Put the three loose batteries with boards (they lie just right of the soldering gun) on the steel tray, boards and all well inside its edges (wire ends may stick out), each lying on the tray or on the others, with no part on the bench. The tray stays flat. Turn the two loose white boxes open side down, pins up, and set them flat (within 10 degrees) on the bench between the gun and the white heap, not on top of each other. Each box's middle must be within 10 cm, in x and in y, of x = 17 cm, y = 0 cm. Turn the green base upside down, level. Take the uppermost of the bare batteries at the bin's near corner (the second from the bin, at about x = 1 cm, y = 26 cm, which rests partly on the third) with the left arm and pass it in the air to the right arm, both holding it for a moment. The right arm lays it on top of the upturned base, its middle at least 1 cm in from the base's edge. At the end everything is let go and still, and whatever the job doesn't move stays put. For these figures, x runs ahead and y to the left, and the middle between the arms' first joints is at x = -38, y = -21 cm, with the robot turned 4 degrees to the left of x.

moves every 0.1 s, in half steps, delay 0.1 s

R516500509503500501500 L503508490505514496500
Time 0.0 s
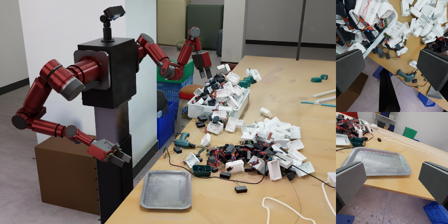C520 R456689599588536468477474406078e331657644 L560644789530595489534479408078e511635774

R533498520506502504500 L507516483508528493500
R562494537510502505500 L510530469516550490500
R586492550513502506500e581576419 L512540457522568486500e470544494
R604486558515502507500e623588423 L512548451527576482493e466552500
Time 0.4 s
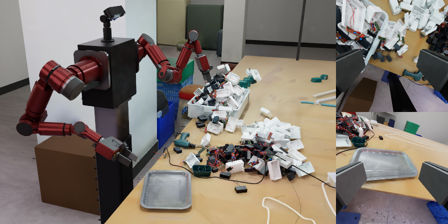C520 R465690605584543468475479405078e340665639 L562648783534593488502487401078e508640775

R614484563515500507500 L514550446529580481493
R617484570517502507494 L513552448534582481494
R611486572515504507494e662540520 L511552449537580480495
R607492578515504505495e646520522 L509554450539578479494
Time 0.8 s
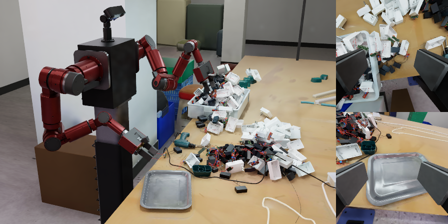C520 R487690619579554472474489404074e370680635 L565658771541590487443514419069e502652778

R602498582512504504500 L506556451541578479495
R592508590510504505500 L498556452542578481494
R584512597510502505500 L494558453544578480495
R575520602510502505495 L490558455543578478495
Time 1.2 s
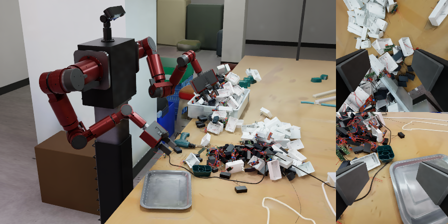C520 R508692637575561475471496404070e396680643 L566670759548586487414545476062e499663788

R570524605508502504495 L484558455544576480500
R562530605505502502500 L480558456546574479494
R558532607503502503500 L476558458547574477495
R553530600503500503495 L470560458547576477495e500516547
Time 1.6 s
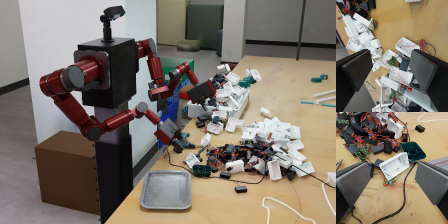C520 R522699659573565476468501405066e410674653 L562682748555582484429556543055e499669800

R550522590503500501495e565460521 L465560457549574478500e499512539
R536516566e554468508 L463560456551572477494
R527506539 L465558457552570475495
R512502521 L469554460551564475495e495506504
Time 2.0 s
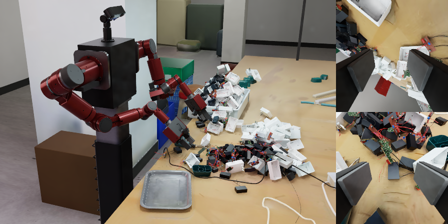C520 R531705676572566477468502405063e422667658 L554695738560578482479537590048e500671808

R504498505 L469550462548560479500e485510493
Re511500483 L472540470533542486500
Re513500478 L482524481522526490500
R501496497 L493510492511514494500
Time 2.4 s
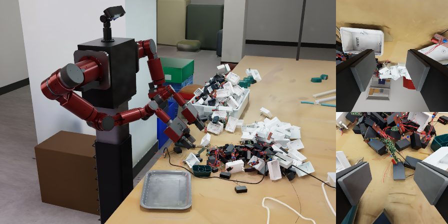C520 R532705678572566477468502405063e424666658 L549704731564575481519508598045e499672808

L499502498e489508498
Le488506496
hold
hold
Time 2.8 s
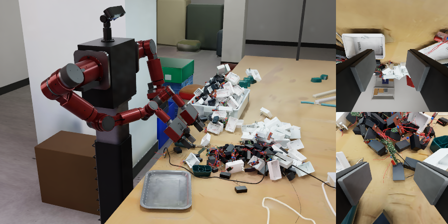C520 R532705678572566477468502405063e424666657 L549705731565574481523505597044e498672807

hold
hold
hold
R504514492497500503491 L502514489500500500488
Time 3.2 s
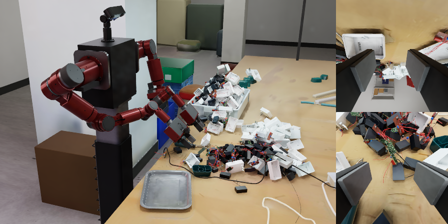C520 R532704678572566477468502405063e425666657 L549705731564574481523505597044e497673807

R507528485491500505491 L506526475500502500488
R514540480485498505489 L516534475503502501490e472510474
R517550477485498505490 L526540478502500499492e466512472
R514540484492500503500 L518536485
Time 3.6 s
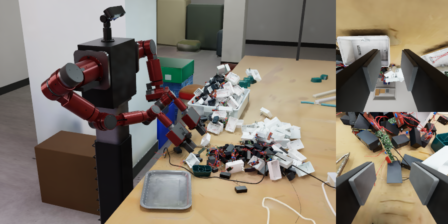C520 R534712674569566472469493405048e427664657 L552711726565574480525504597028e495673804

R511528494 L517526494
R506512498498500501489e514492491 L512512498501500502482e474510486
R502502499498500501489e512496487 L504502501501500502482e460514485
R505498496497500499461 L495504498498498501487
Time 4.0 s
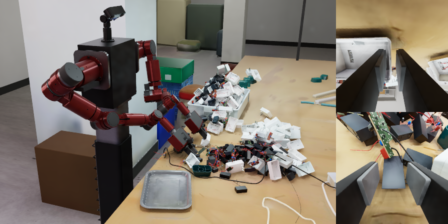C520 R535717673569567471469491405038e430662657 L555715725564574481525504597012e491675801

R502500499499500498463 L497504499498500501490
R501500502500500500473
R500502500500500500473 Le485504493
R500500500500500500473 Le484504491
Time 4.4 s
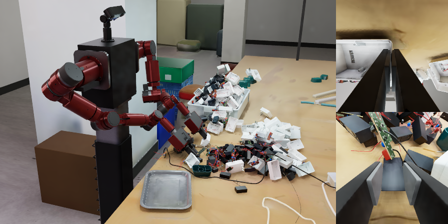C520 R536717673569566470469490406027e431661656 L555715724564574480525505597002e488676800

hold
hold
hold
R488484496 L500480500
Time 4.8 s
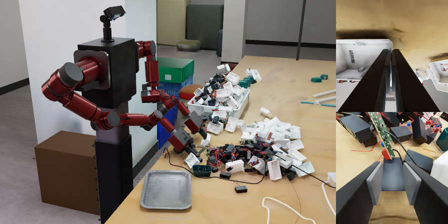C520 R536717673569566470469490406027e430662656 L555715724564574480525505597002e487676799

R474470492 L500460500
R451452484502498499490 L494430483494502494500
R432432476 L488406468486504490500e476502475
R421436452501490502490 L472426427464512477500e447520494
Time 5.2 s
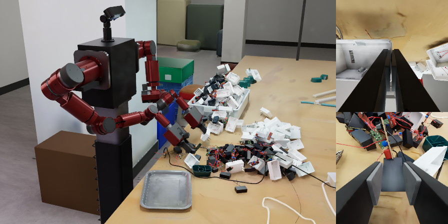C520 R528707670569566471469491405027e424668650 L554703722566572477526507596002e486676798

R417440434501480504490e432550425 L452454390445516467500
R415448418501478504490e430542419 L443474391445518467500
R419450412500476500490 L445476390445522467500
R439474397500474500490 L449482399451522471500e456508495
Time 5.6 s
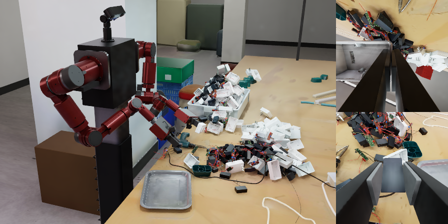C520 R510693656572567482485491402027e410677635 L545691698575536445543537582002e477680800

R460494383500470500490 L453482406454522474500e490496478
R496522376498472501490 L467490431466516483500
R526548378498474501490 L478488446477514483500
R536560383497476499490e476458368 L491492476490506491500e509492484
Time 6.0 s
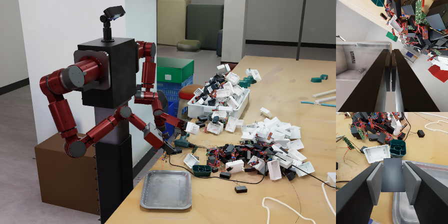C520 R506695634574567501508492401027e398678611 L537687681570503428561550561002e476679797

R540566388495480498490e487446377 L500498494e480502492
R523572423494490500490
R507576466
R499560492
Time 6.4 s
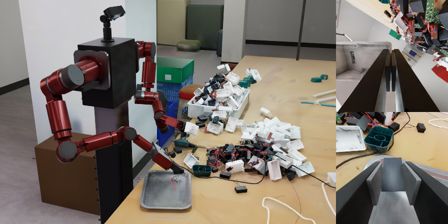C520 R512709616575566509520491402027e395672592 L536686679568499427563550559002e476679795

R497538499e500486477
R498518501e503484473 Le485502499
R499504492 Le485502499
hold
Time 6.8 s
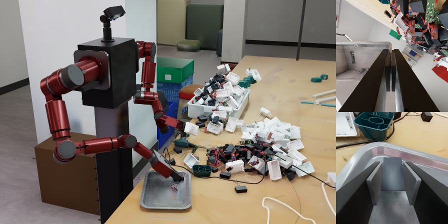C520 R512716615574566509520491402027e395670590 L536686678568499427563550559001e475679795

hold
hold
hold
hold
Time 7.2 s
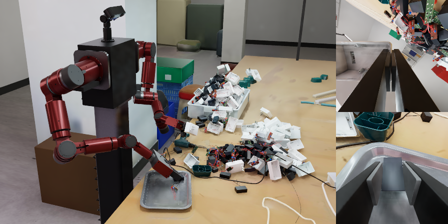C520 R512716615574566509520491402027e395670590 L536686679568500427563550559002e475679795

hold
hold
R498500501500498500514
R498500501500498500514
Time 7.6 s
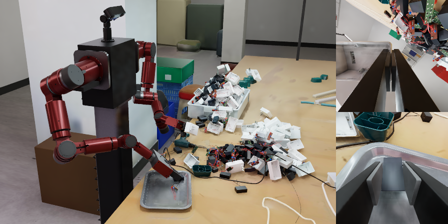C520 R512716615574566509520490403030e394670590 L536686679568500427563550559002e474679795

R487488498500500500508
R473476497e485472459
R450456492e466458440
R431438485
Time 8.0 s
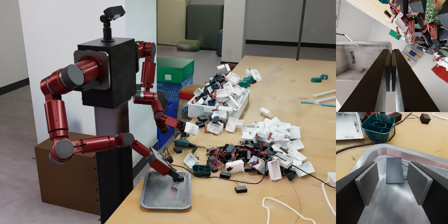C520 R508712615574566510520491402041e393667585 L536686679568500427563550559002e474679795

R456424520528504507505
R489412553556508514505
R522404567566508519510e561470474
R539408577573508525508e583476487
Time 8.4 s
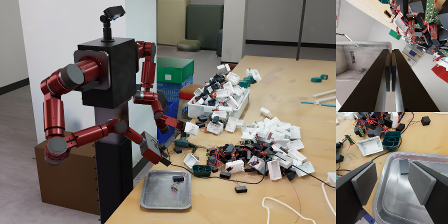C520 R501695623569568526516521404049e392661578 L536686679568500427563550559002e474679795

R545404577568510531509
R543406582568508535508
R545404584566506540510
R543408582561506546508
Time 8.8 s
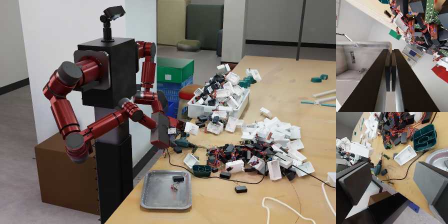C520 R509676640554562557495570429064e411656579 L536686679568500427563550559002e474679795

R545444584543504531500
R544484582526500520500
R529508562512498510500e542512551
R521516539e521518541
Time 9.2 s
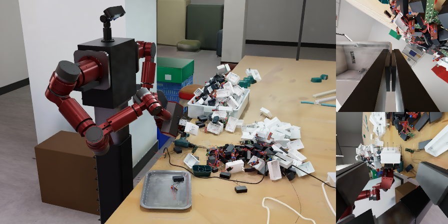C520 R518668656542554573476584451069e428653587 L536686679568500427563550559002e474679795

R508510523
R500502506
hold
hold
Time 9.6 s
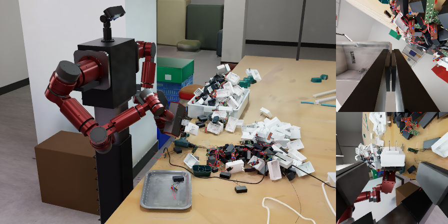C520 R520669660542554573476584452069e430655592 L536686679568500427563550559002e474679795

R508508510
R517516517
R524522530500502500500
R530528536
R520524531
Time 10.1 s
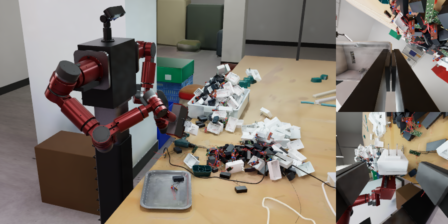C520 R524673665543554573475584452069e432656595 L536686679568500427563550559002e474679795

R513514525
R507506512501500502488e505508519
R499502504501500502488e501508515
R499500504502500499460
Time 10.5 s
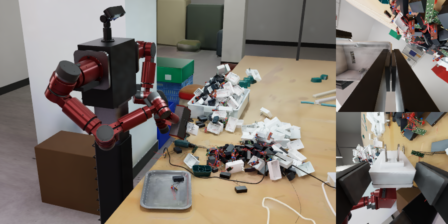C520 R527676668542554573475584452060e435657600 L536686679568500427563550559002e474679795

R501500502502500499460
R501500502500500500460
R501500502500500500460
R501500502500500500460
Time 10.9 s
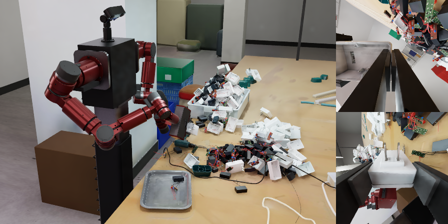C520 R527676669542554573475584453050e435657600 L536686679569500427563550559001e474679795

hold
L498500501500500500520
L498498501502500499520
L485500516502500499508
L471500532
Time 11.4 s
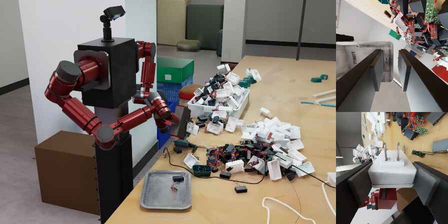C520 R527676669542554573475584452050e435657600 L535686679569500427563550559021e473680797

R501498504508506510490 L453498558485498512506
R502494510514514521490 L438492580470496524506
R506490521523524541490 L450486580450494539514e438518565
R506488530531534557490 L466478572430492553513e450510550
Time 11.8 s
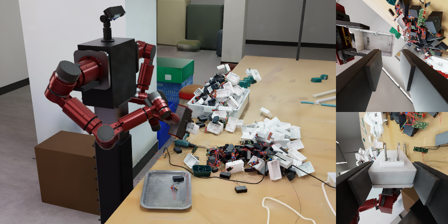C520 R527676671541553574459583463050e436657602 L525683692571495429553569549031e464684808

R508484533533538562490e520500537 L474476569426494554516
R508484535535540566490e520502544 L471474568425496551513
R509482542538542569490 L471472568423498547516
R508482540536542570490 L473472565423502547513
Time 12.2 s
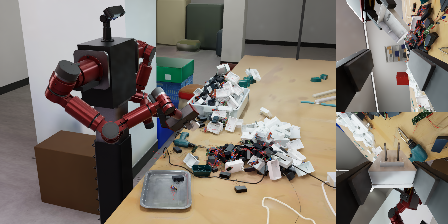C520 R530673677537553576416555503050e440656609 L519677707578486439516599497058e457685817

R509484537533540569490 L498472541435502538511e473500518
R509484537533540569490 L521472518446502528509e481500494
R509482537532540571490 L535480498471500515500
R508484535532540571490e518490544 L541488479
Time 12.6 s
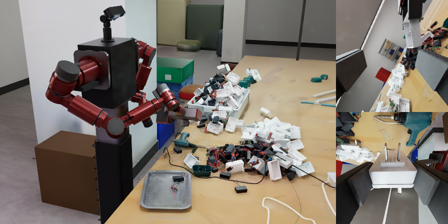C520 R532670685533552579409496541050e444654616 L520670714581480445490587452074e454685820

R509482537532540571490e517492547 L525492487
R507480542533540573490 L506496498e478500493
R507482538528540573490 Le471498496
R509484537527538573490 L503502503
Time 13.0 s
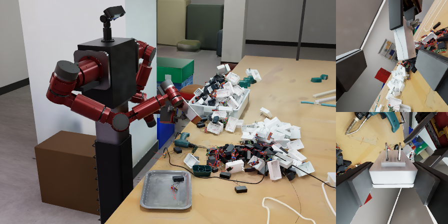C520 R534667692529550581446439558050e448651624 L524669711581479445490587452074e455685817

R508484535525536570490
R507484531523534564490
R504488524516524545490e510488526
R504492516510514528490e506492521 Le478498497
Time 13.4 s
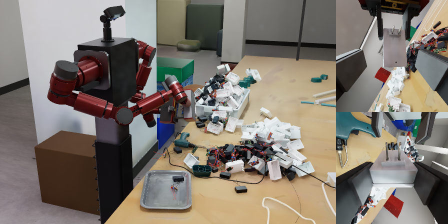C520 R535665699526550583500414551050e452646629 L524669712581479445490587451074e453685816

R502494510505508515490 Le480498497
hold
hold
hold
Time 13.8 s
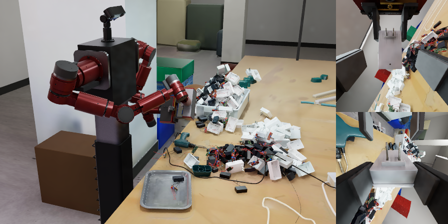C520 R535664700526549583511413548050e453645631 L524669712581479446490587451074e452685816

hold
hold
hold
hold
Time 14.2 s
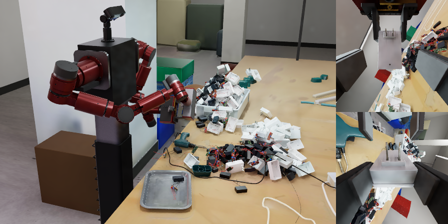C520 R535664700526549583511413548050e453645631 L524669712581479445490587452074e451685816

L511496494
L521492488
L536488481
L544488474
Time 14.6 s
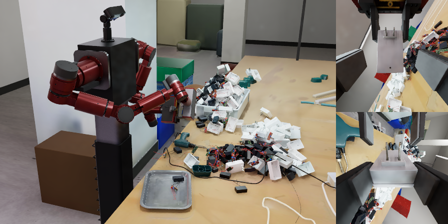C520 R535664700526549583511413548050e453645631 L528668710581480445489587452074e453685814

L533488480
L522490486
L512496491500500500483
L506498498500500500483
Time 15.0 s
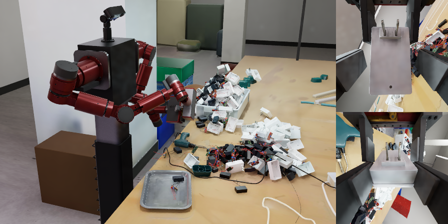C520 R535664700526549583511413548050e453645631 L534666706581479445489587451068e457685809

L502500499500500500460
L502500499499500498460
L500500500501500497460
L500500500502500499460
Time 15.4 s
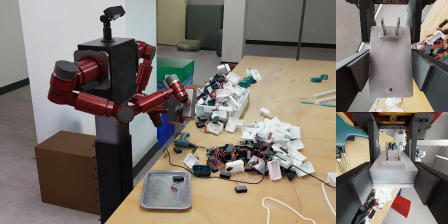C520 R535664700526549583511413548050e453645631 L534666706581479445490587451050e458684809

L500500500500500500460
hold
hold
R500500500500500500514
R500500500500500500514
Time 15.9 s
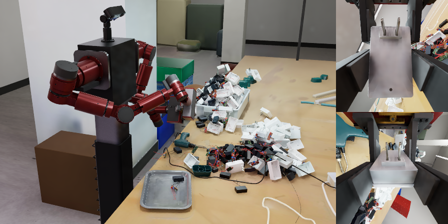C520 R535664700526549583511413548053e452645631 L534666706581479445490587451050e458684809

R495492485500500500509
R490484472
R484484444495500493500 L515510501501502515490
R478484421489502487500 L530518502500506530490
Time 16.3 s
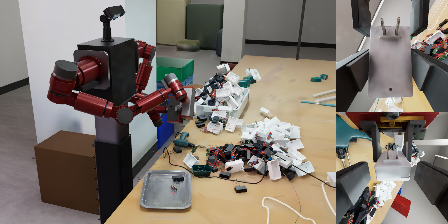C520 R533661696526550583511413549065e451647628 L535667706581481445487587452050e456684808

R477536419469506473493 L550530508499506549490
R487544458475504477493 L539522509500504540490
R480558463470502477500 L549524512495502551490
R476586440448502461493 L578554510500498581490e600498466
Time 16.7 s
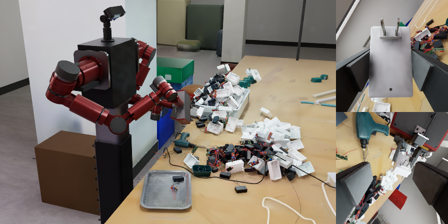C520 R529667683537559572498423564059e444656621 L544672707581506442461580454050e448682800

R468604435441502462493e420572495 L594574502500498606490e669486456
R466604436437500467493e420562501 L596600489503500620490e699458432
R466602440437498472494 L596610484506500628490e715422418
R470592445441498477493 L595606487510490622490e715384412
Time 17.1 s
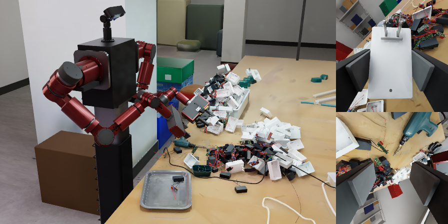C520 R524687668557572540483463591050e429669620 L561689712569551449428546449050e468677792

R471586449443498484495 L599594496514478610490e711342419
R478562463458498490500 L570564498507482555490e622392462
R485542476475498494500e469516507 L535566502505490519490e553450494
R493522488489498498500e482510509 L510558505503496508490
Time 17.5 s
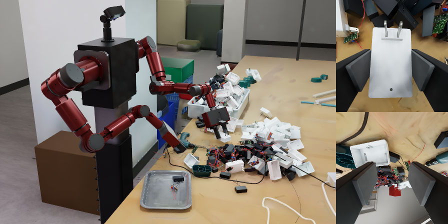C520 R520701658566574513479501598045e418674618 L577710711531586459419502442050e500657780

R496506499 L503536503
L501518502
hold
hold
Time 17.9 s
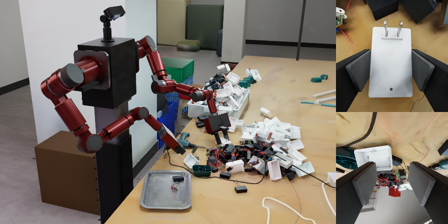C520 R519703657566574512479503598045e416675619 L578717711530587460419500441050e502655781

hold
R508516497498490501487 L498500501500500500514
R516532496498480501487 L498500501500500500514
R525540493497484499490 L497486503500500500509
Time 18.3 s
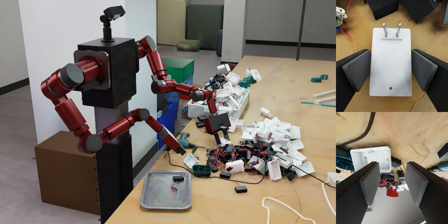C520 R520706658565575516473503596035e417675618 L577717711530587460419500441060e502655781

R531544497497488499492 L496472506
R526534501498494501500 L493456509
R520522503 L491440510
R510512505500500500482 L492450507
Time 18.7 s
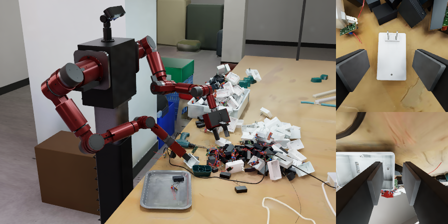C520 R526714658564575519466505594027e419673616 L576709713529587460419500441065e501656781

R503504501500500500482 L493464505
R503500501500500500487 L497482503
R503500501500500500491 L500496500
hold
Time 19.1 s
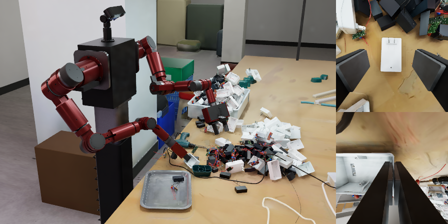C520 R527715658564575519466505594001e420673617 L575703714530587460419500441065e500657781

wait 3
R496486512 L489488498490498508500
R491472522 L478476497479496518500
R485448541 L460454495465494538500
R481428558 L447436494454492555500
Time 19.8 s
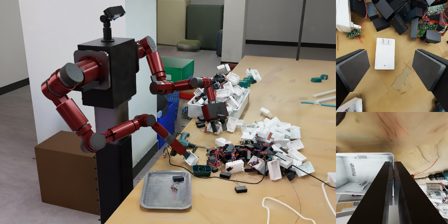C520 R525710661564575519466505594001e420673618 L571699714520584450421483440065e500657781

R494416579517498477499 L444422493453492564505
R510412592533496456499e439532543 L438416495454494572505
R512432591543494448499e413538553 L438414495458498577505
R521436594552492439499 L438416495463502579500
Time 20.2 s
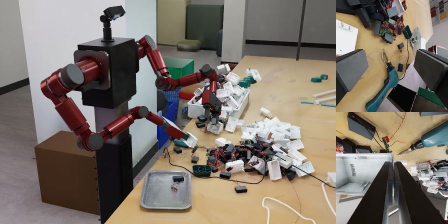C520 R526691679579553532464497593001e414676627 L556682712482562423449427454070e504652782

R518452581548492444499 L444440474474504563500
R516456575546492451500 L444468452483506547500
R512470555535494466500 L457494452492504524500
R509480537522494479500 L475510460
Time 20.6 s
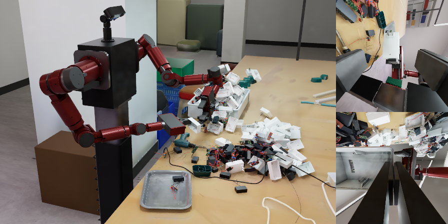C520 R530678696588501548453482587001e402679644 L544672705458534416485406470072e508647781

R507490519511496490499 L486508478
R503500503 L494502496
hold
hold
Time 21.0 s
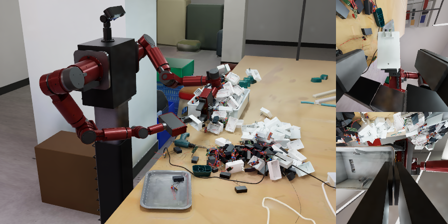C520 R531676699587491549450479584001e403678650 L542673702458533416485406470072e506647779

hold
L493506488
L489514476
L481520464
L475524456503500501500
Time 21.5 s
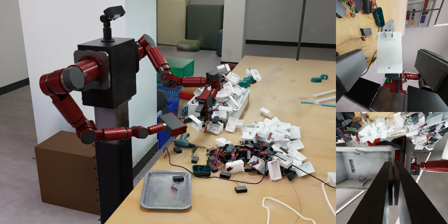C520 R531676699587491549450479584001e403678649 L540675698458533415486406470072e506647778

L478518463
L482510475
L491504486500502500485
L497500497500502500485
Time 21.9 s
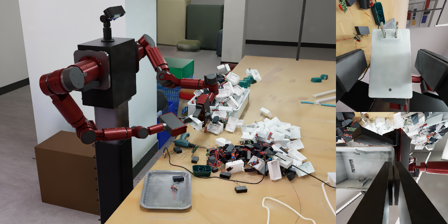C520 R531676699587491549450479584001e403678649 L536679691458534416486406469067e504647776

L500500500500500500460
L499502498500500500460
L499500498500500500460
L500500500500500500460
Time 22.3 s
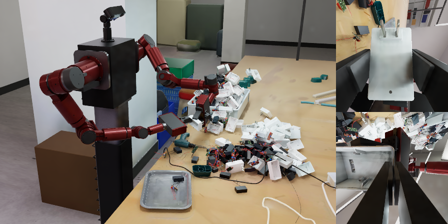C520 R531676699587491549450479584001e403678649 L536679691457534416486406469050e504646776

L500500500500500500460
hold
R498500501500500500520
R498500501500500500520
R481502490500500500508
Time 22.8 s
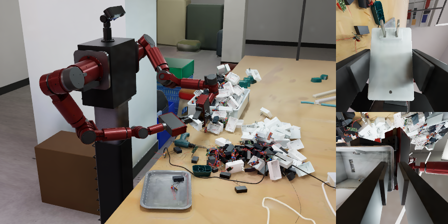C520 R531676699587491549450479584017e402678649 L536679691457534416486406469050e504646776

R463504479
R444524469487502517507 L506508511505496490490
R429540462476502534507 L512518521510492480490
R451544475466498546518 L519534536519490463490
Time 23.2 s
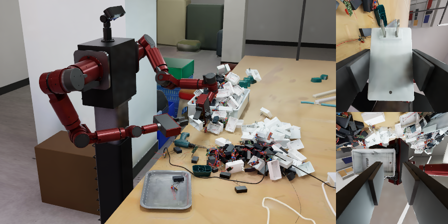C520 R522679694587503548453480586026e397680641 L537680692461539416481408466050e501649775

R480534490471496536516 L513524525516494473490e468538505
R489528493467496538500 L514524527517492470490e464544513
R492530495474498533500e565484479 L515526529515492476490
R493522498467494538515e587470507 L515534537522492467490
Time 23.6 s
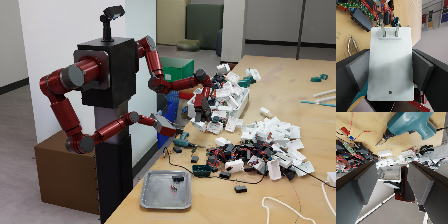C520 R517689691579542544458486590044e409678624 L542686699478557421463420453050e493657776

R483556493453496570515 L538554565542488440490
R492536501454490566517 L536558570550492437490e455558535
R496532499457490562514 L534560571552494439490e470556551
R498522501470494545509e578430570 L534568571554496444490
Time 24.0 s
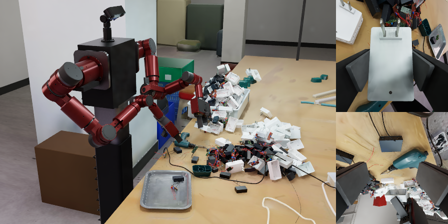C520 R513702689544587524458496591071e432666630 L550696712514581443441461429050e484666779

R502508506482496528505e544450556 L528572566553496453490
R496506506493496515500 L515572537532498476490
R501496504 L499572509509502497490
L499550504e501512525
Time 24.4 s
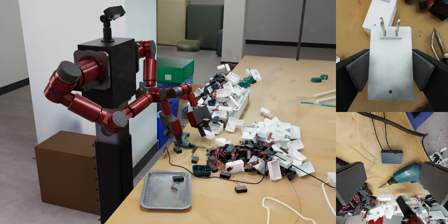C520 R512704689526595514456499590077e442656639 L555711722539587468437500422050e479673786

L498534505e503508520
L499516504
L498504501
hold
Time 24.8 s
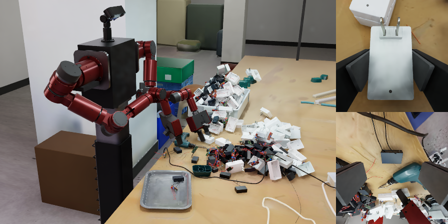C520 R512704689526595514456499590077e443656639 L555717723538587469437500422050e480674789

hold
hold
R504516501496502506495 L501500502500500500514
R507534502493502511495 L501500502500500500514
R510548505492502513491 L499486503500500500509
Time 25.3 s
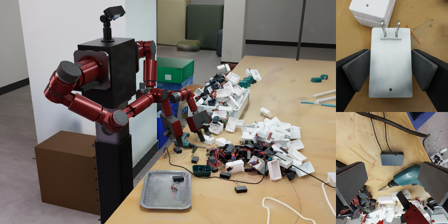C520 R513707689523597512456499590074e443655641 L555717723538587469437500422059e479674789

R510560505491504516492 L495472504
R506544504493502509500 L491452505
R503528503 L488438509
R500516500500500500488 L491450505
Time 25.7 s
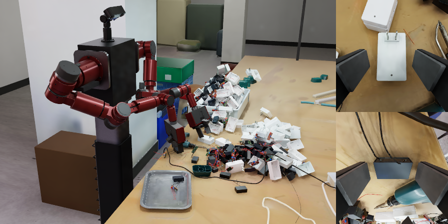C520 R515718690515599507458500591067e446649649 L553709724538587470437500422065e479674788

R499504498501500502488 L495464504
R502502499501500502460 L497480503
R501502502500500500460 L499494498e508502510
R500500500499500498460e505498490 Le509502512
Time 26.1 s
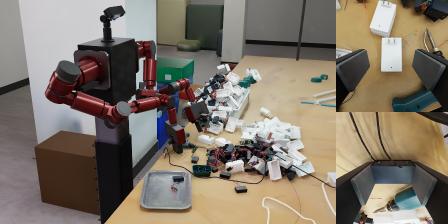C520 R515719690515599507458499591047e446649650 L552703725538587469437500422065e480673787

R500500500500500500460e505498490
R502500495500502500460
hold
hold
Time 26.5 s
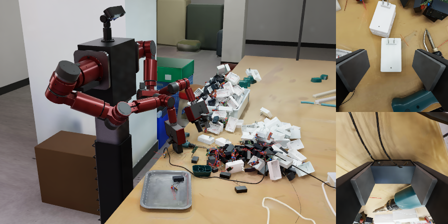C520 R515719690515599508458499591047e446648649 L552703725538587469437500422065e481673788

hold
hold
R500478500
R500458500
R495442468501518502490
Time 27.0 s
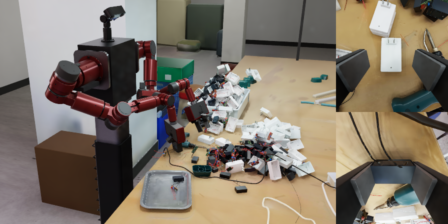C520 R514716690515599507458499591047e447649647 L552703725538587469437500422065e481673788

R488432438501538504490
R484462402502560506490
R475492373502578510490
R471504366501582508490
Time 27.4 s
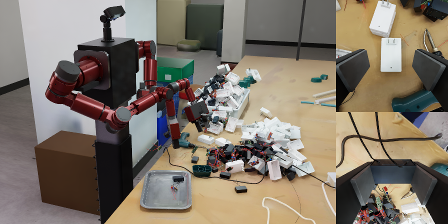C520 R510706673512599503494498600047e446652637 L552703725538587469437500422065e481673788

R469502369500582506490e466544453
R467502367499582504490e465540462
R468502371499582504490
R469502369497580503490
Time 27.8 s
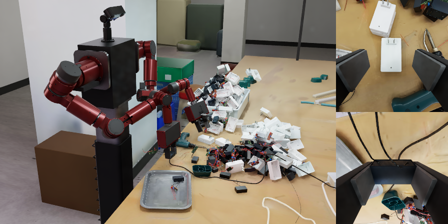C520 R503706644507600496556499583047e440660626 L552703725538587469437500422065e481673788

R469500367496582499490
R469502367493582498490e475520473
R469502367493582498490e482514479
R469502373494580496490
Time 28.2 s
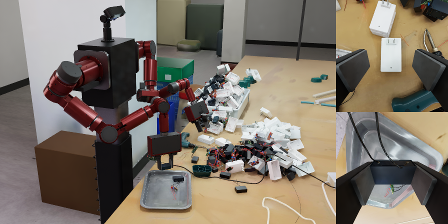C520 R496706614502599488595502532047e435664618 L552703725538587469437500422065e481673788

R470500370492580495490
R479534414495552498490
R490566461497522499490
R490556484498510501490e483516512
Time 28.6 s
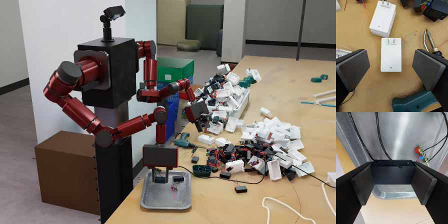C520 R491711593499599484599499486047e431666612 L552703725538587469437500422065e481673788

R494538496e491512516
R499520504
R499504503
hold
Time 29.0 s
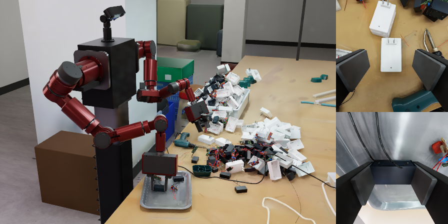C520 R490718592498599483599499483047e429668614 L552703725538587469437500422065e481673788

hold
hold
R500500500500500500514
R500500500500500500514
R501480502500500500509
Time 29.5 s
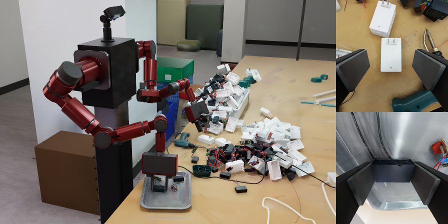C520 R490718592498599483599499483056e430668614 L552703725538587469437500422065e481673788

R501462502
R514442521505500496500
R525428540509500495500
R548454574519502489500
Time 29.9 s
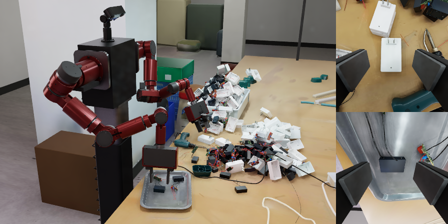C520 R491708595498599486598499483061e433666615 L552703725538587469437500422065e481673788

R566486601529504485500
R569496607531504487500
R569496607531504487500e530482555
R567494608529504487500e529480556
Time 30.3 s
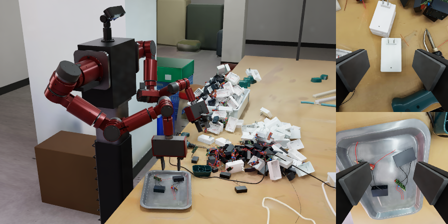C520 R505705616509599506597493479061e440661622 L552703725538587469437500422065e481673788

R567494616532502488500
R567496610532502488500
R566494606531504487500
R561494599528504490500
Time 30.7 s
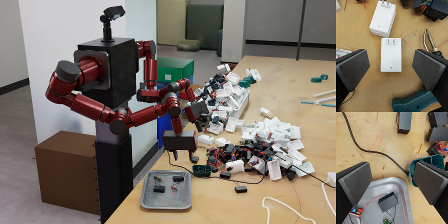C520 R520704640519594530596489474061e445657631 L552703725538587469437500422065e481673788

R554496591525502493500
R538496565519500493500
R526498542513500495500
R512500521506500498500
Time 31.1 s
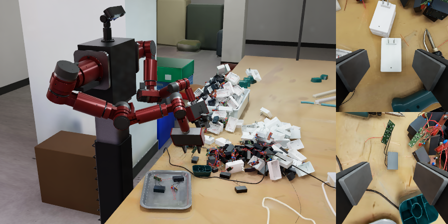C520 R531703657525586545595488470061e448653635 L552703725538587469437500422065e481673788

R501498504
hold
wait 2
R504516505501502502493
R507532508501502502493
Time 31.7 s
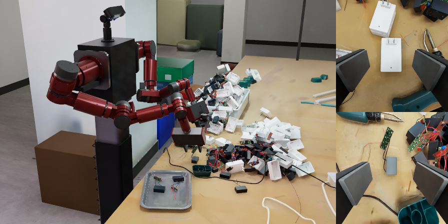C520 R532704659525585546595488470059e449652635 L552703725538587469437500422065e481673788

R509548512500502500488
R510560516500502500490
R505548513
R503532508
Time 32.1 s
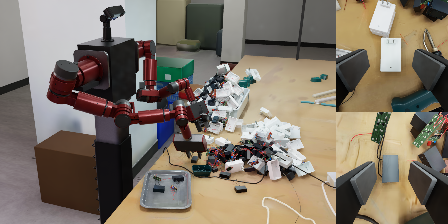C520 R534715661526585546594488468047e449651635 L552703725538587469437500422065e481673788

R501516504500500500488
R501504502500500500488
R501500502500500500461
R500500500500500500464
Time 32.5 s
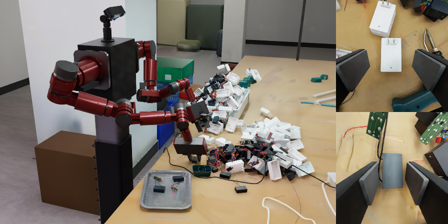C520 R534718662526585546594488468032e450650636 L552703725538587469437500422065e481673788

R500500500500500500473
R500500500500500500473
R500502500500500500473
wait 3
R500478500
R500458500
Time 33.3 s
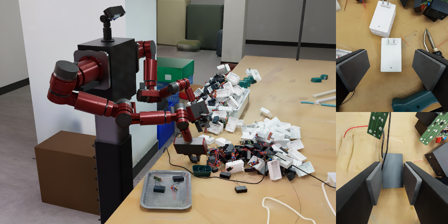C520 R534717662526585546594488468028e450651636 L552703725538587469437500422065e481673788

R489442474499514503490
R475432449496528508490
R459466415495544510490
R447494387495556510490
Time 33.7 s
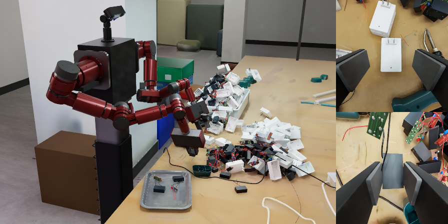C520 R530705653529587539588492454028e446656636 L552703725538587469437500422065e481673788

R440506381497560510490
R440506381498560507490
R438504382499560504490
R440502381499560504490
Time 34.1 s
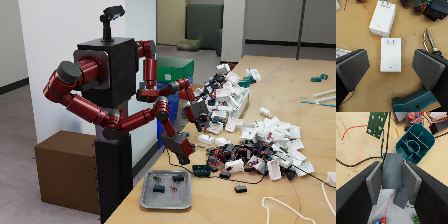C520 R518704628537590522559495419028e435667634 L552703725538587469437500422065e481673788

R440504381500560500490
R440502381501562497490
R438502382502562495490e482514521
R439502379504560492490e494506530
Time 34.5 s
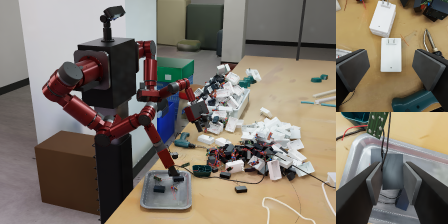C520 R505704601544590502515495401028e427673632 L552703725538587469437500422065e481673788

R442502391507558489490
R441500385506558487490
R460536425504536492490e500500523
R484568468501516496490e505496543
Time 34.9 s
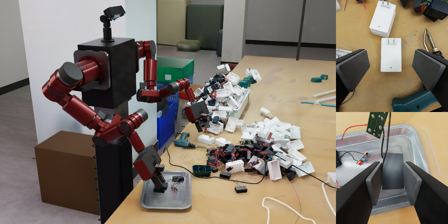C520 R493706577548586485473499404028e424675635 L552703725538587469437500422065e481673788

R498558501504506499490
R497538503
R498518501
R498504501e509494512
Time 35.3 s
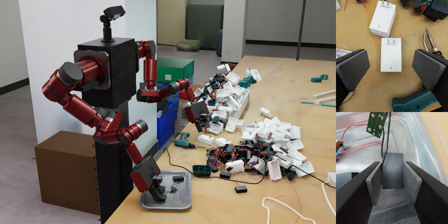C520 R491716575548586484468500405028e424675640 L552703725538587469437500422065e481673788

Re510494511
R505498502
hold
hold
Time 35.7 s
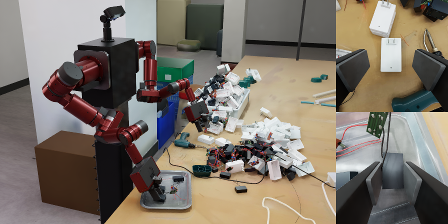C520 R491716575548586484468500405028e425674641 L552703725538587469437500422065e481673788

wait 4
R500500500500500500514
R500500500500500500514
R494480502500500500508
R491462503e523484515
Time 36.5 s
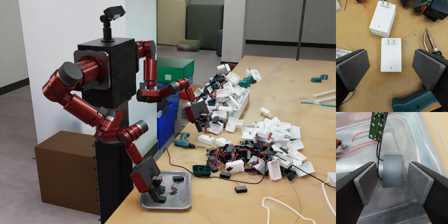C520 R491715575548586484468500405043e426673641 L552703725538587469437500422065e481673788

R498444513490482502500e526482514
R506430530483466506500
R525460540472444512505
R545490548464424513505
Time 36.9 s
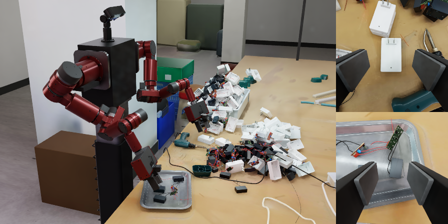C520 R491704579547587485488489401044e429671642 L552703725538587469437500422065e481673788

R542502551463422515505
R541502549463422515500
R544500550463422515505
R543500548463422515500
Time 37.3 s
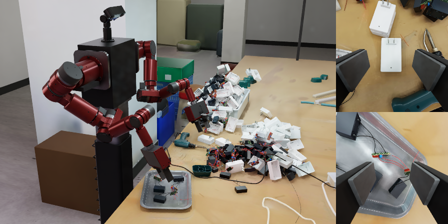C520 R501704590546588489549464420051e428672640 L552703725538587469437500422065e481673788

R544500550464420513505
R543500548466420512500
R543500548466420512505
R543498548466420512500
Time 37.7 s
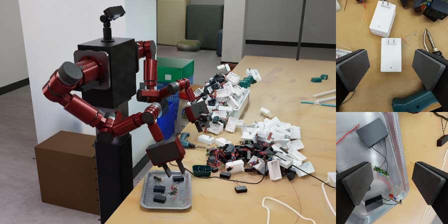C520 R511704601543590492587457477059e429671636 L552703725538587469437500422065e481673788

R543498548465420510505
R545498548467420510505
R545498548469420509505
R547496547469418509500
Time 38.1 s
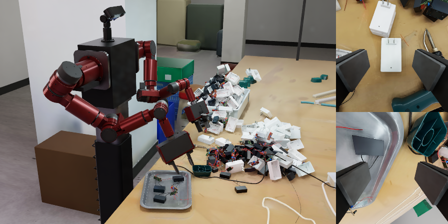C520 R521704612539592495583467545067e434667632 L552703725538587469437500422065e481673788

R544498546469418509505e536468500
R544496546470418506505e537464503
R544496550474424505505
R541496543474430505500
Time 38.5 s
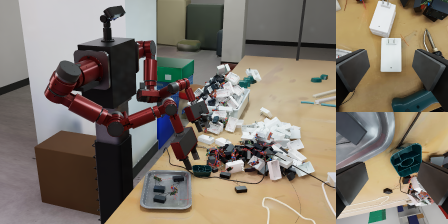C520 R531703623536593498538487591074e442660631 L552703725538587469437500422065e481673788

R528496530482448504500
R518496519490468502500
R510498509494484500500
hold
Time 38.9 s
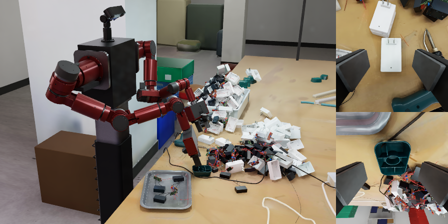C520 R537703629534594499505499600076e447654631 L552703725538587469437500422065e481673788

hold
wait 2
R502516499
R504530499
R506546498501496502500
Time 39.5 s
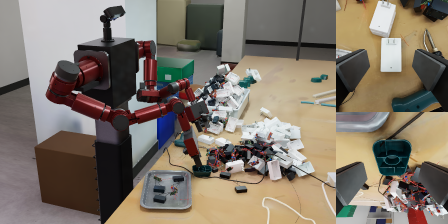C520 R538705629535594499504499600076e447654632 L552703725538587469437500422065e481673788

R508558497
R505544496
R502530499
R502516499
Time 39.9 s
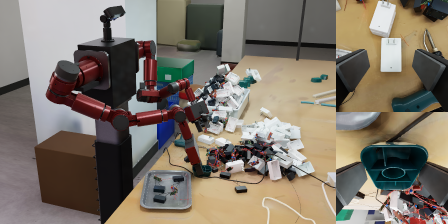C520 R539715629534594500502499600076e447654632 L552703725538587469437500422065e481673788

R500504500
R500502500500500500460
R500502500500500500460
R500500500500500500460
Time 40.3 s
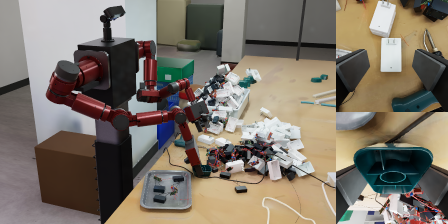C520 R539716629534594500502499600067e447654632 L552703725538587469437500422065e481673788

R500498500500500500460
R500500500500500500460
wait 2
R496480499 L497488486485498499500
R494458500 L494476472472496499500
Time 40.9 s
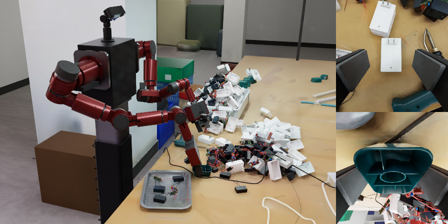C520 R539715629534594500502499600067e447654632 L552702724539586467437498422065e480674788

R493428511513502489490 L489458451451494505500
R491404522526504478490 L486440431431494508500
R495412538550508463490 L483432423423496515506
R503422554572510451490 L481426418418498519506
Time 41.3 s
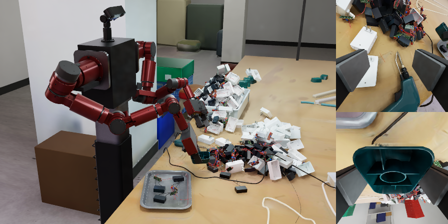C520 R538698633546588514503483598067e442659631 L550690711537566434441462429066e473676789

R499430556577508455490 L482422419417504524505e484510521
R497428556581504458490 L480426420418510527500e508508529
R499426556582498462490 L487426422422514526505
R498426554583494466490 L484436425432520524500
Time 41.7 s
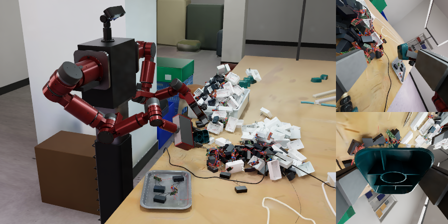C520 R539680647571544554490430571067e429671635 L545672692524516404450417473075e471678792

R499460526546498481490 L495462457459512517500
R499466526539494486490 L506470447474508511500
R499440545563486475490 L504462416474510510500
R501452532552488479490 L506470430485506505500
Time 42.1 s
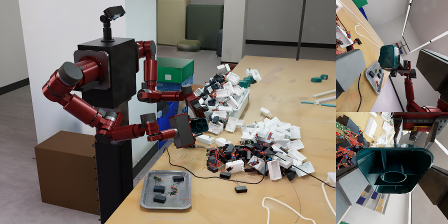C520 R538668656572502569471410532067e427673638 L544663679514487402460409506077e480674791

R501468521534490488490 L508482450
R502484510515494495490 L504490475
R503496501 L500494494
hold
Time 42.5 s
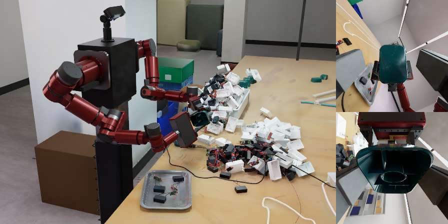C520 R538662660567481572463408510067e429671639 L545659670513483402461408511077e485668783

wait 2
L499498485
L501496472
L501490457499500503500
L501488444
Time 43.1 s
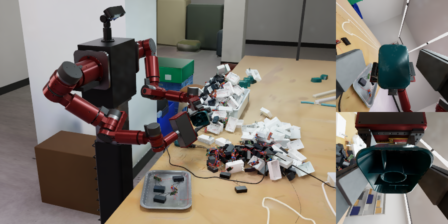C520 R539662660567481572463408510067e430671639 L545659666513483402462408511077e486666780

L501486455
L504488469
L503494484500500500495e522488501
L501496496500500500495e517500511
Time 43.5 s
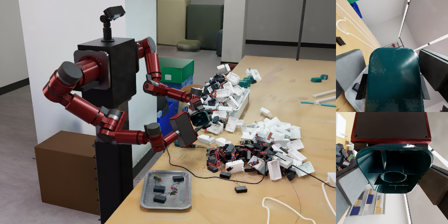C520 R539662660567481572463408510067e430671639 L545657657513483402463408511076e490659774

L500504500501500497460
L502500499500500500460
L500500500500500500460
L500500500500500500460
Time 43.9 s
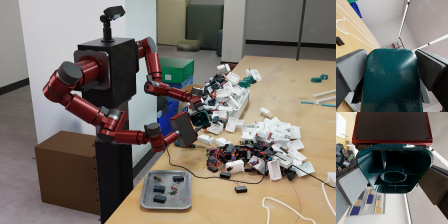C520 R539662660567481572463408510067e430671639 L545657657513483402463408511065e491659775

L500500500500500500460
hold
R500500500500500500514
R497500499500500500512
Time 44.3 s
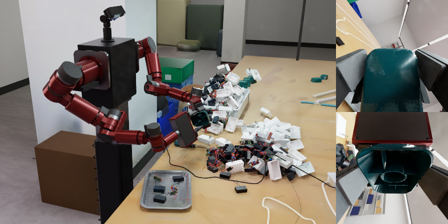C520 R539662660567481572463408510069e429671639 L545657657513483402463408511065e491659775

R486504486500500500507
R476508475
R453518458489504500500 L495516504512496491490
R432528448477508500500 L488532507524494483490e515536552
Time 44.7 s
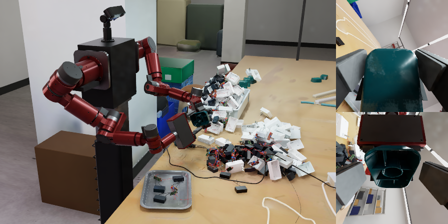C520 R534663656567482572462408512079e427673638 L545658657514485402461408509065e492660777

R433536473448512498500 L484556510535496479490e533528562
R465524498459508498500 L477548513535498474490
R463522509455506499500 L465552515546498462490
R446534511425504497500 L456584520567502450490
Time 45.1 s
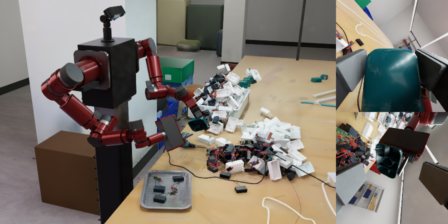C520 R523669651572503569463418543079e416678640 L542667659516506402446417486065e493666785

R440536515416500498500 L457604528584502444490e426514461
R441534513415494501500 L458610532590512444490e473494467
R439534514418486502500 L458602530588520449490
R445530512425482506500 L461586522577530459490
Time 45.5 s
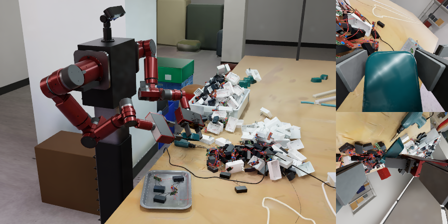C520 R510677653570545555460460583079e408679641 L532689664521555419419463454064e485667779

R449528512432480507500 L461586521575536466490
R464518507453484504500 L481580511546522479490
R476512504470488505500 L493576498516508492490
R490506502484494504500 L495562504506504500490
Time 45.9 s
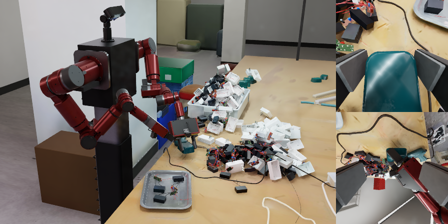C520 R501682655561569539450496587079e408679638 L526709668522581445407500463064e489658771

L496538501
L501520502
L501504502
hold
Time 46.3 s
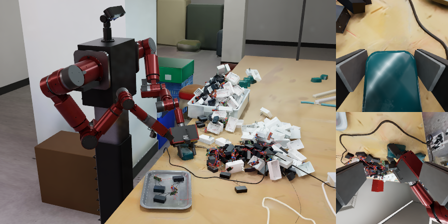C520 R500682655560571537449499586079e409679638 L525716668521582446407500464064e489658771

hold
L500500500500500500514
L500500500500500500514
L498482505500500500508
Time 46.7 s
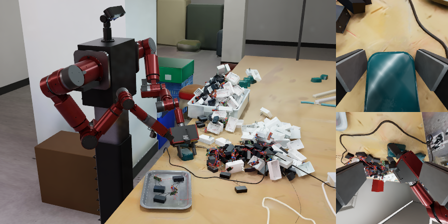C520 R500682655560571537449499586079e409679638 L525716668521582446407500464074e489659771

L495464510
L496446531503504497500
L498430554508510493500
L510458586515522488500
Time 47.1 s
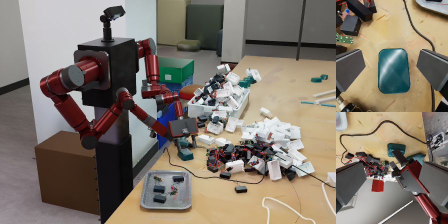C520 R500682655560571537449499586079e409679638 L524706673521583448406503466078e490661774

L522490613522532486500e519530557
L528502624526536484495e515528558
L523504622525536487495
L526502625525536487500
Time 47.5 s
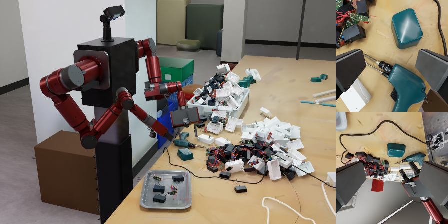C520 R500682655560571536449499586079e409679638 L528703698518589458402517493075e495666786

L528500624526538489500
L528502624526538490495e523508564
L529502626524538491495e517508564
L523502623523538494500
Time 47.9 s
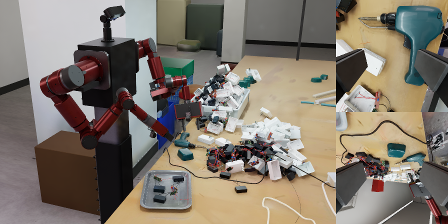C520 R500682655560571536449499586079e409679638 L533703725515595472407523528071e502667801

L527502626523538494500
L529500626524540496495
L529500626524540496495
L529500626523540498500e519480582
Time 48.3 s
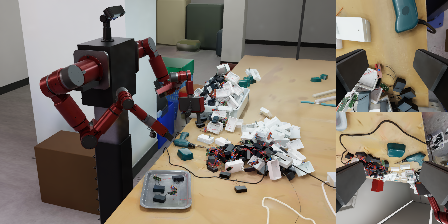C520 R500682655560571536449499586079e409679638 L538703753511598485422518559067e509665819

L527502628523540500500e515476582
L523500617520536501500
L523500611520534503500
L517500581516524503495
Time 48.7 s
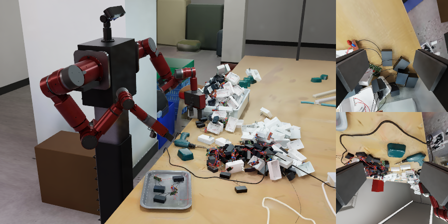C520 R500682655560571536449499586079e409679638 L543703779508600498444506583066e512659835

L513500553509514501495
L507500525504508501500
L501500508
hold
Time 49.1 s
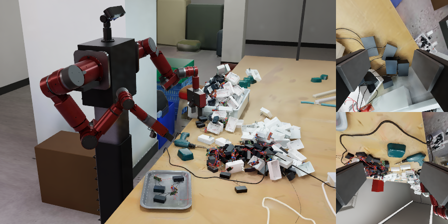C520 R500682655560571536449499586079e409679638 L545703788507600503452500588062e514655842

hold
hold
L500516500500500500492
L502530499500498500492
L506542504501498502488
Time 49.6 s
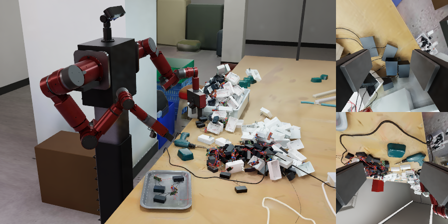C520 R500682655560571536449499586079e409679638 L545706788507600503452500588056e513656843

L511550507499498503490
L517536511
L518520515
L512510509502500499488
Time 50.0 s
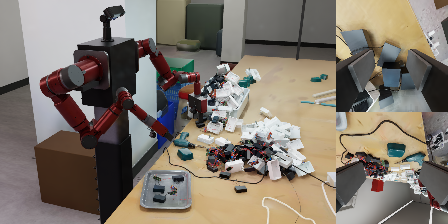C520 R500682655560571536449499586079e409679638 L548714790506600503451500587047e511658844

L503504501502500499489
L499500498500500500462
L500500500500500500464
L500500500500500500474
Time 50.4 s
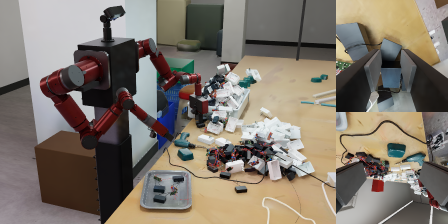C520 R500682655560571536449499586079e408679638 L549715790506600504451500587027e511657844

L500500500500500500474
L500500500500500500474
hold
R505494509511500496500 L497482491
R512488517524502489500 L492462484
R519482529541502483490 L488436455489494504490
R525476540556500480490 L484416431479486507490
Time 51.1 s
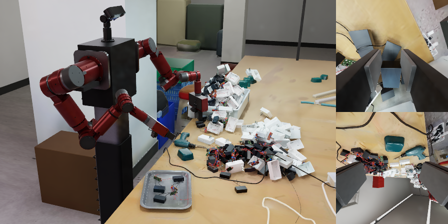C520 R503680658565561545449491586076e406680640 L547709787505600503450500587027e513657841

R529474545569498479488 L484424402456470520490
R532470548575494479490e484500538 L484438378435454532490
R534470547577488483489e510496526 L485440376434450541490
R537464550579484482491 L483442376437454548490
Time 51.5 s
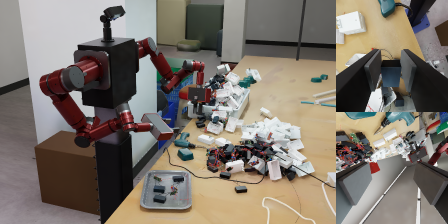C520 R509673669569517570441457568059e401680646 L543693765490593465427517566027e512659833

R546470556553490487494 L482442375439458556490e463540428
R554478561530494494500 L480442375441464562490e457540418
R542482553514494497500 L480440373444470567490
R530488536e521494494 L481440377445474571490
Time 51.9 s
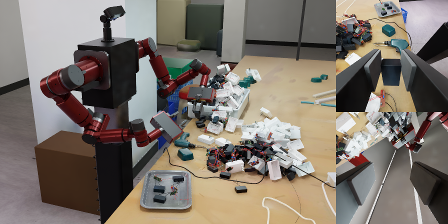C520 R519668681564486576433442545051e409678649 L540680737473558423406502534027e505666819

R513494519e504500488 L481440377446484575490
L479440378447492577490
L484440385452498573490
L483444394455504569490e505458407
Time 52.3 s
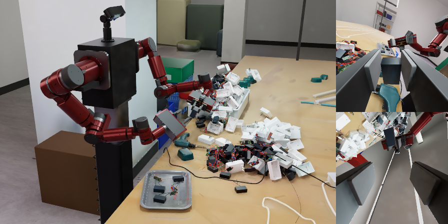C520 R522666684563485576432441545051e411677648 L537666711465503406414460531027e500667802

L489458421467506550490e517452430
Re495504485 L491468446477508532490
Re495504485 L497482475488504515490
L502492493
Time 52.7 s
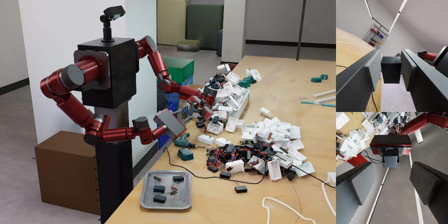C520 R522666685563485576432441544051e411678647 L534659696465471411432442545027e504658789

hold
hold
hold
hold
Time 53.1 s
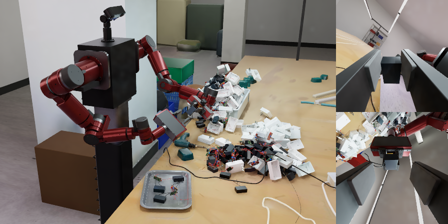C520 R522666685563485576432441545051e411678647 L535658696465470411432442546027e504657789

hold
hold
hold
R512494509
R523490517
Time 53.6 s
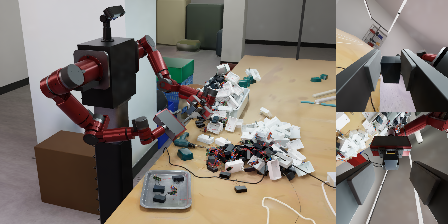C520 R522666685563485576432441545051e411678647 L535658696466470411432442546027e504657789

R534484530499502498500
R542482540
R531484533
R520490525e517494489
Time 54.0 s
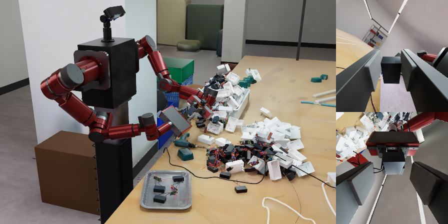C520 R530664691564485576433441545051e416675648 L535658696466470411432442546027e504657789

R509496514498500501484e507500483
R501502504498500501484
R500500500500500500460
R502500499500500500463
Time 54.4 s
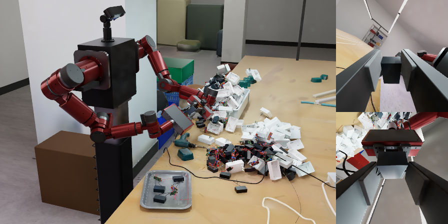C520 R532663693564486576433441546032e418675647 L535658696465470411432442546027e504657789

R501498502500500500473
R501498502500500500473
R500500500500500500473e500502489
Re500502489
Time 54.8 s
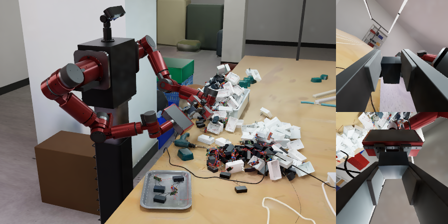C520 R532663693564486575433441546027e418675646 L535658696466470411432442546027e504657789

hold
hold
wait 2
L501502502500500500514
L501502502500500500514
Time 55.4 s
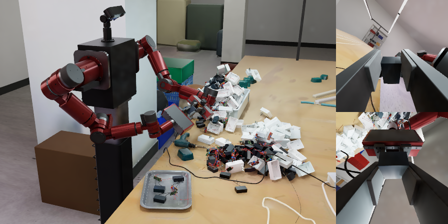C520 R532663693564486575433441546027e418675645 L535658696466470411432442546030e505657789

L505504513500500500508
L509508524
R498514494487504505490 L518512544
R495530487474508510490e479512476 L524514561
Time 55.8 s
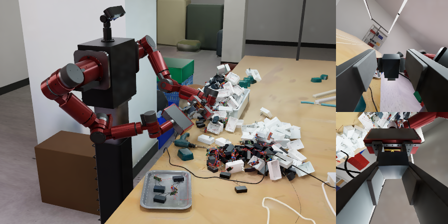C520 R532664693565488575434442548027e418675645 L536659700465470411432442546042e505658790

R487556475452514520490e471514472 L521480546502500499526
R481580464430518530490 L513444525502500499526
R478582461422516532490 L502452510500498500521
R479584459419512534490 L498468501500498500511
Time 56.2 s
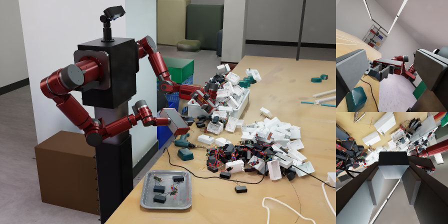C520 R529678686571532563451458576027e414676642 L540653708465471411432442545072e504661794

R479584459420508537490 L498486501
R481584458421504541490 Le498496490
R491578476451502524490 Le501494491
R502574493483500506490
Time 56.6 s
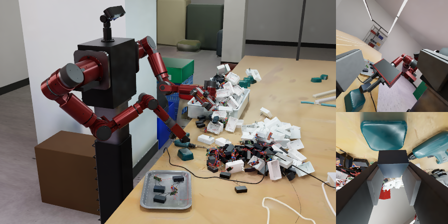C520 R524698677557578527463496593027e423672645 L539650708466471411432442545078e501662793

R497564497493500505490
R497540497
R497518499
R499506498
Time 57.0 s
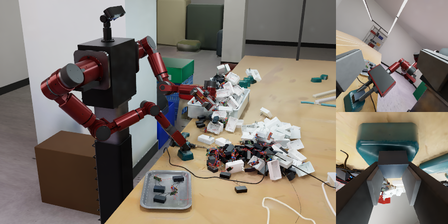C520 R524709677555580522463500593027e422672645 L539650708466471411432442545078e501662793

hold
hold
hold
R500500500500500500514
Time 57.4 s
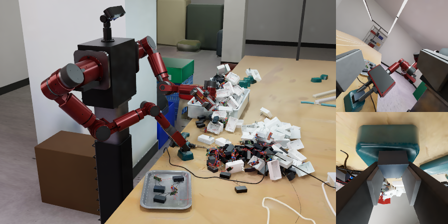C520 R524709677555581522463500593027e422672645 L539650708466471411432442545078e501662793

R500500500500500500514
R495486498500500500508
R492472496
R485452495502500499504
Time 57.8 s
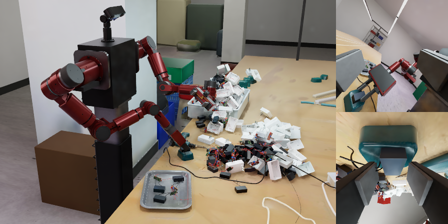C520 R523707676555581522463500593042e422672644 L539650708466471411432442545078e501662793

R476434492e505500490
R471434489500498500523e503500490
R467436484499500498522
R473452489501500497517
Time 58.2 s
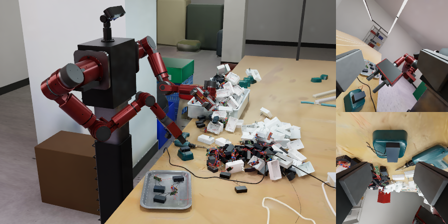C520 R517694674554581522463500593064e422672643 L539650708466471411432442545078e501662793

R481470494500500500511
R490486497
R498496501
R500500500
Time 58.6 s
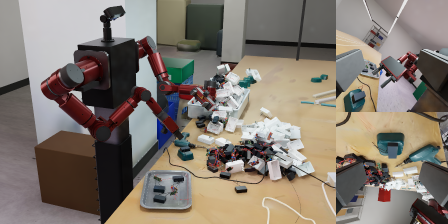C520 R514688672555581522463500593078e422672644 L539650708466471411432442545078e501662793

hold
hold
hold
hold
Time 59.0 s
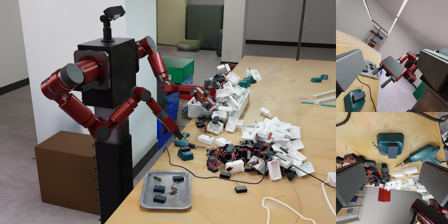C520 R514688672555581522463500593078e422672644 L539650708466471411432442545078e501662793

hold
hold
hold
hold
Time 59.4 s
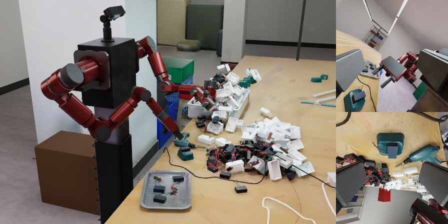C520 R514688672555581522463500593078e422672644 L539650708466471411432442545078e501662793

hold
hold
hold
hold
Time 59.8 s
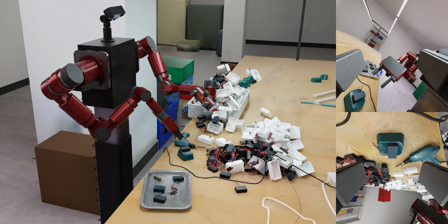C520 R514688672555581522463500593078e422672644 L539650708466471411432442545078e501662793

done
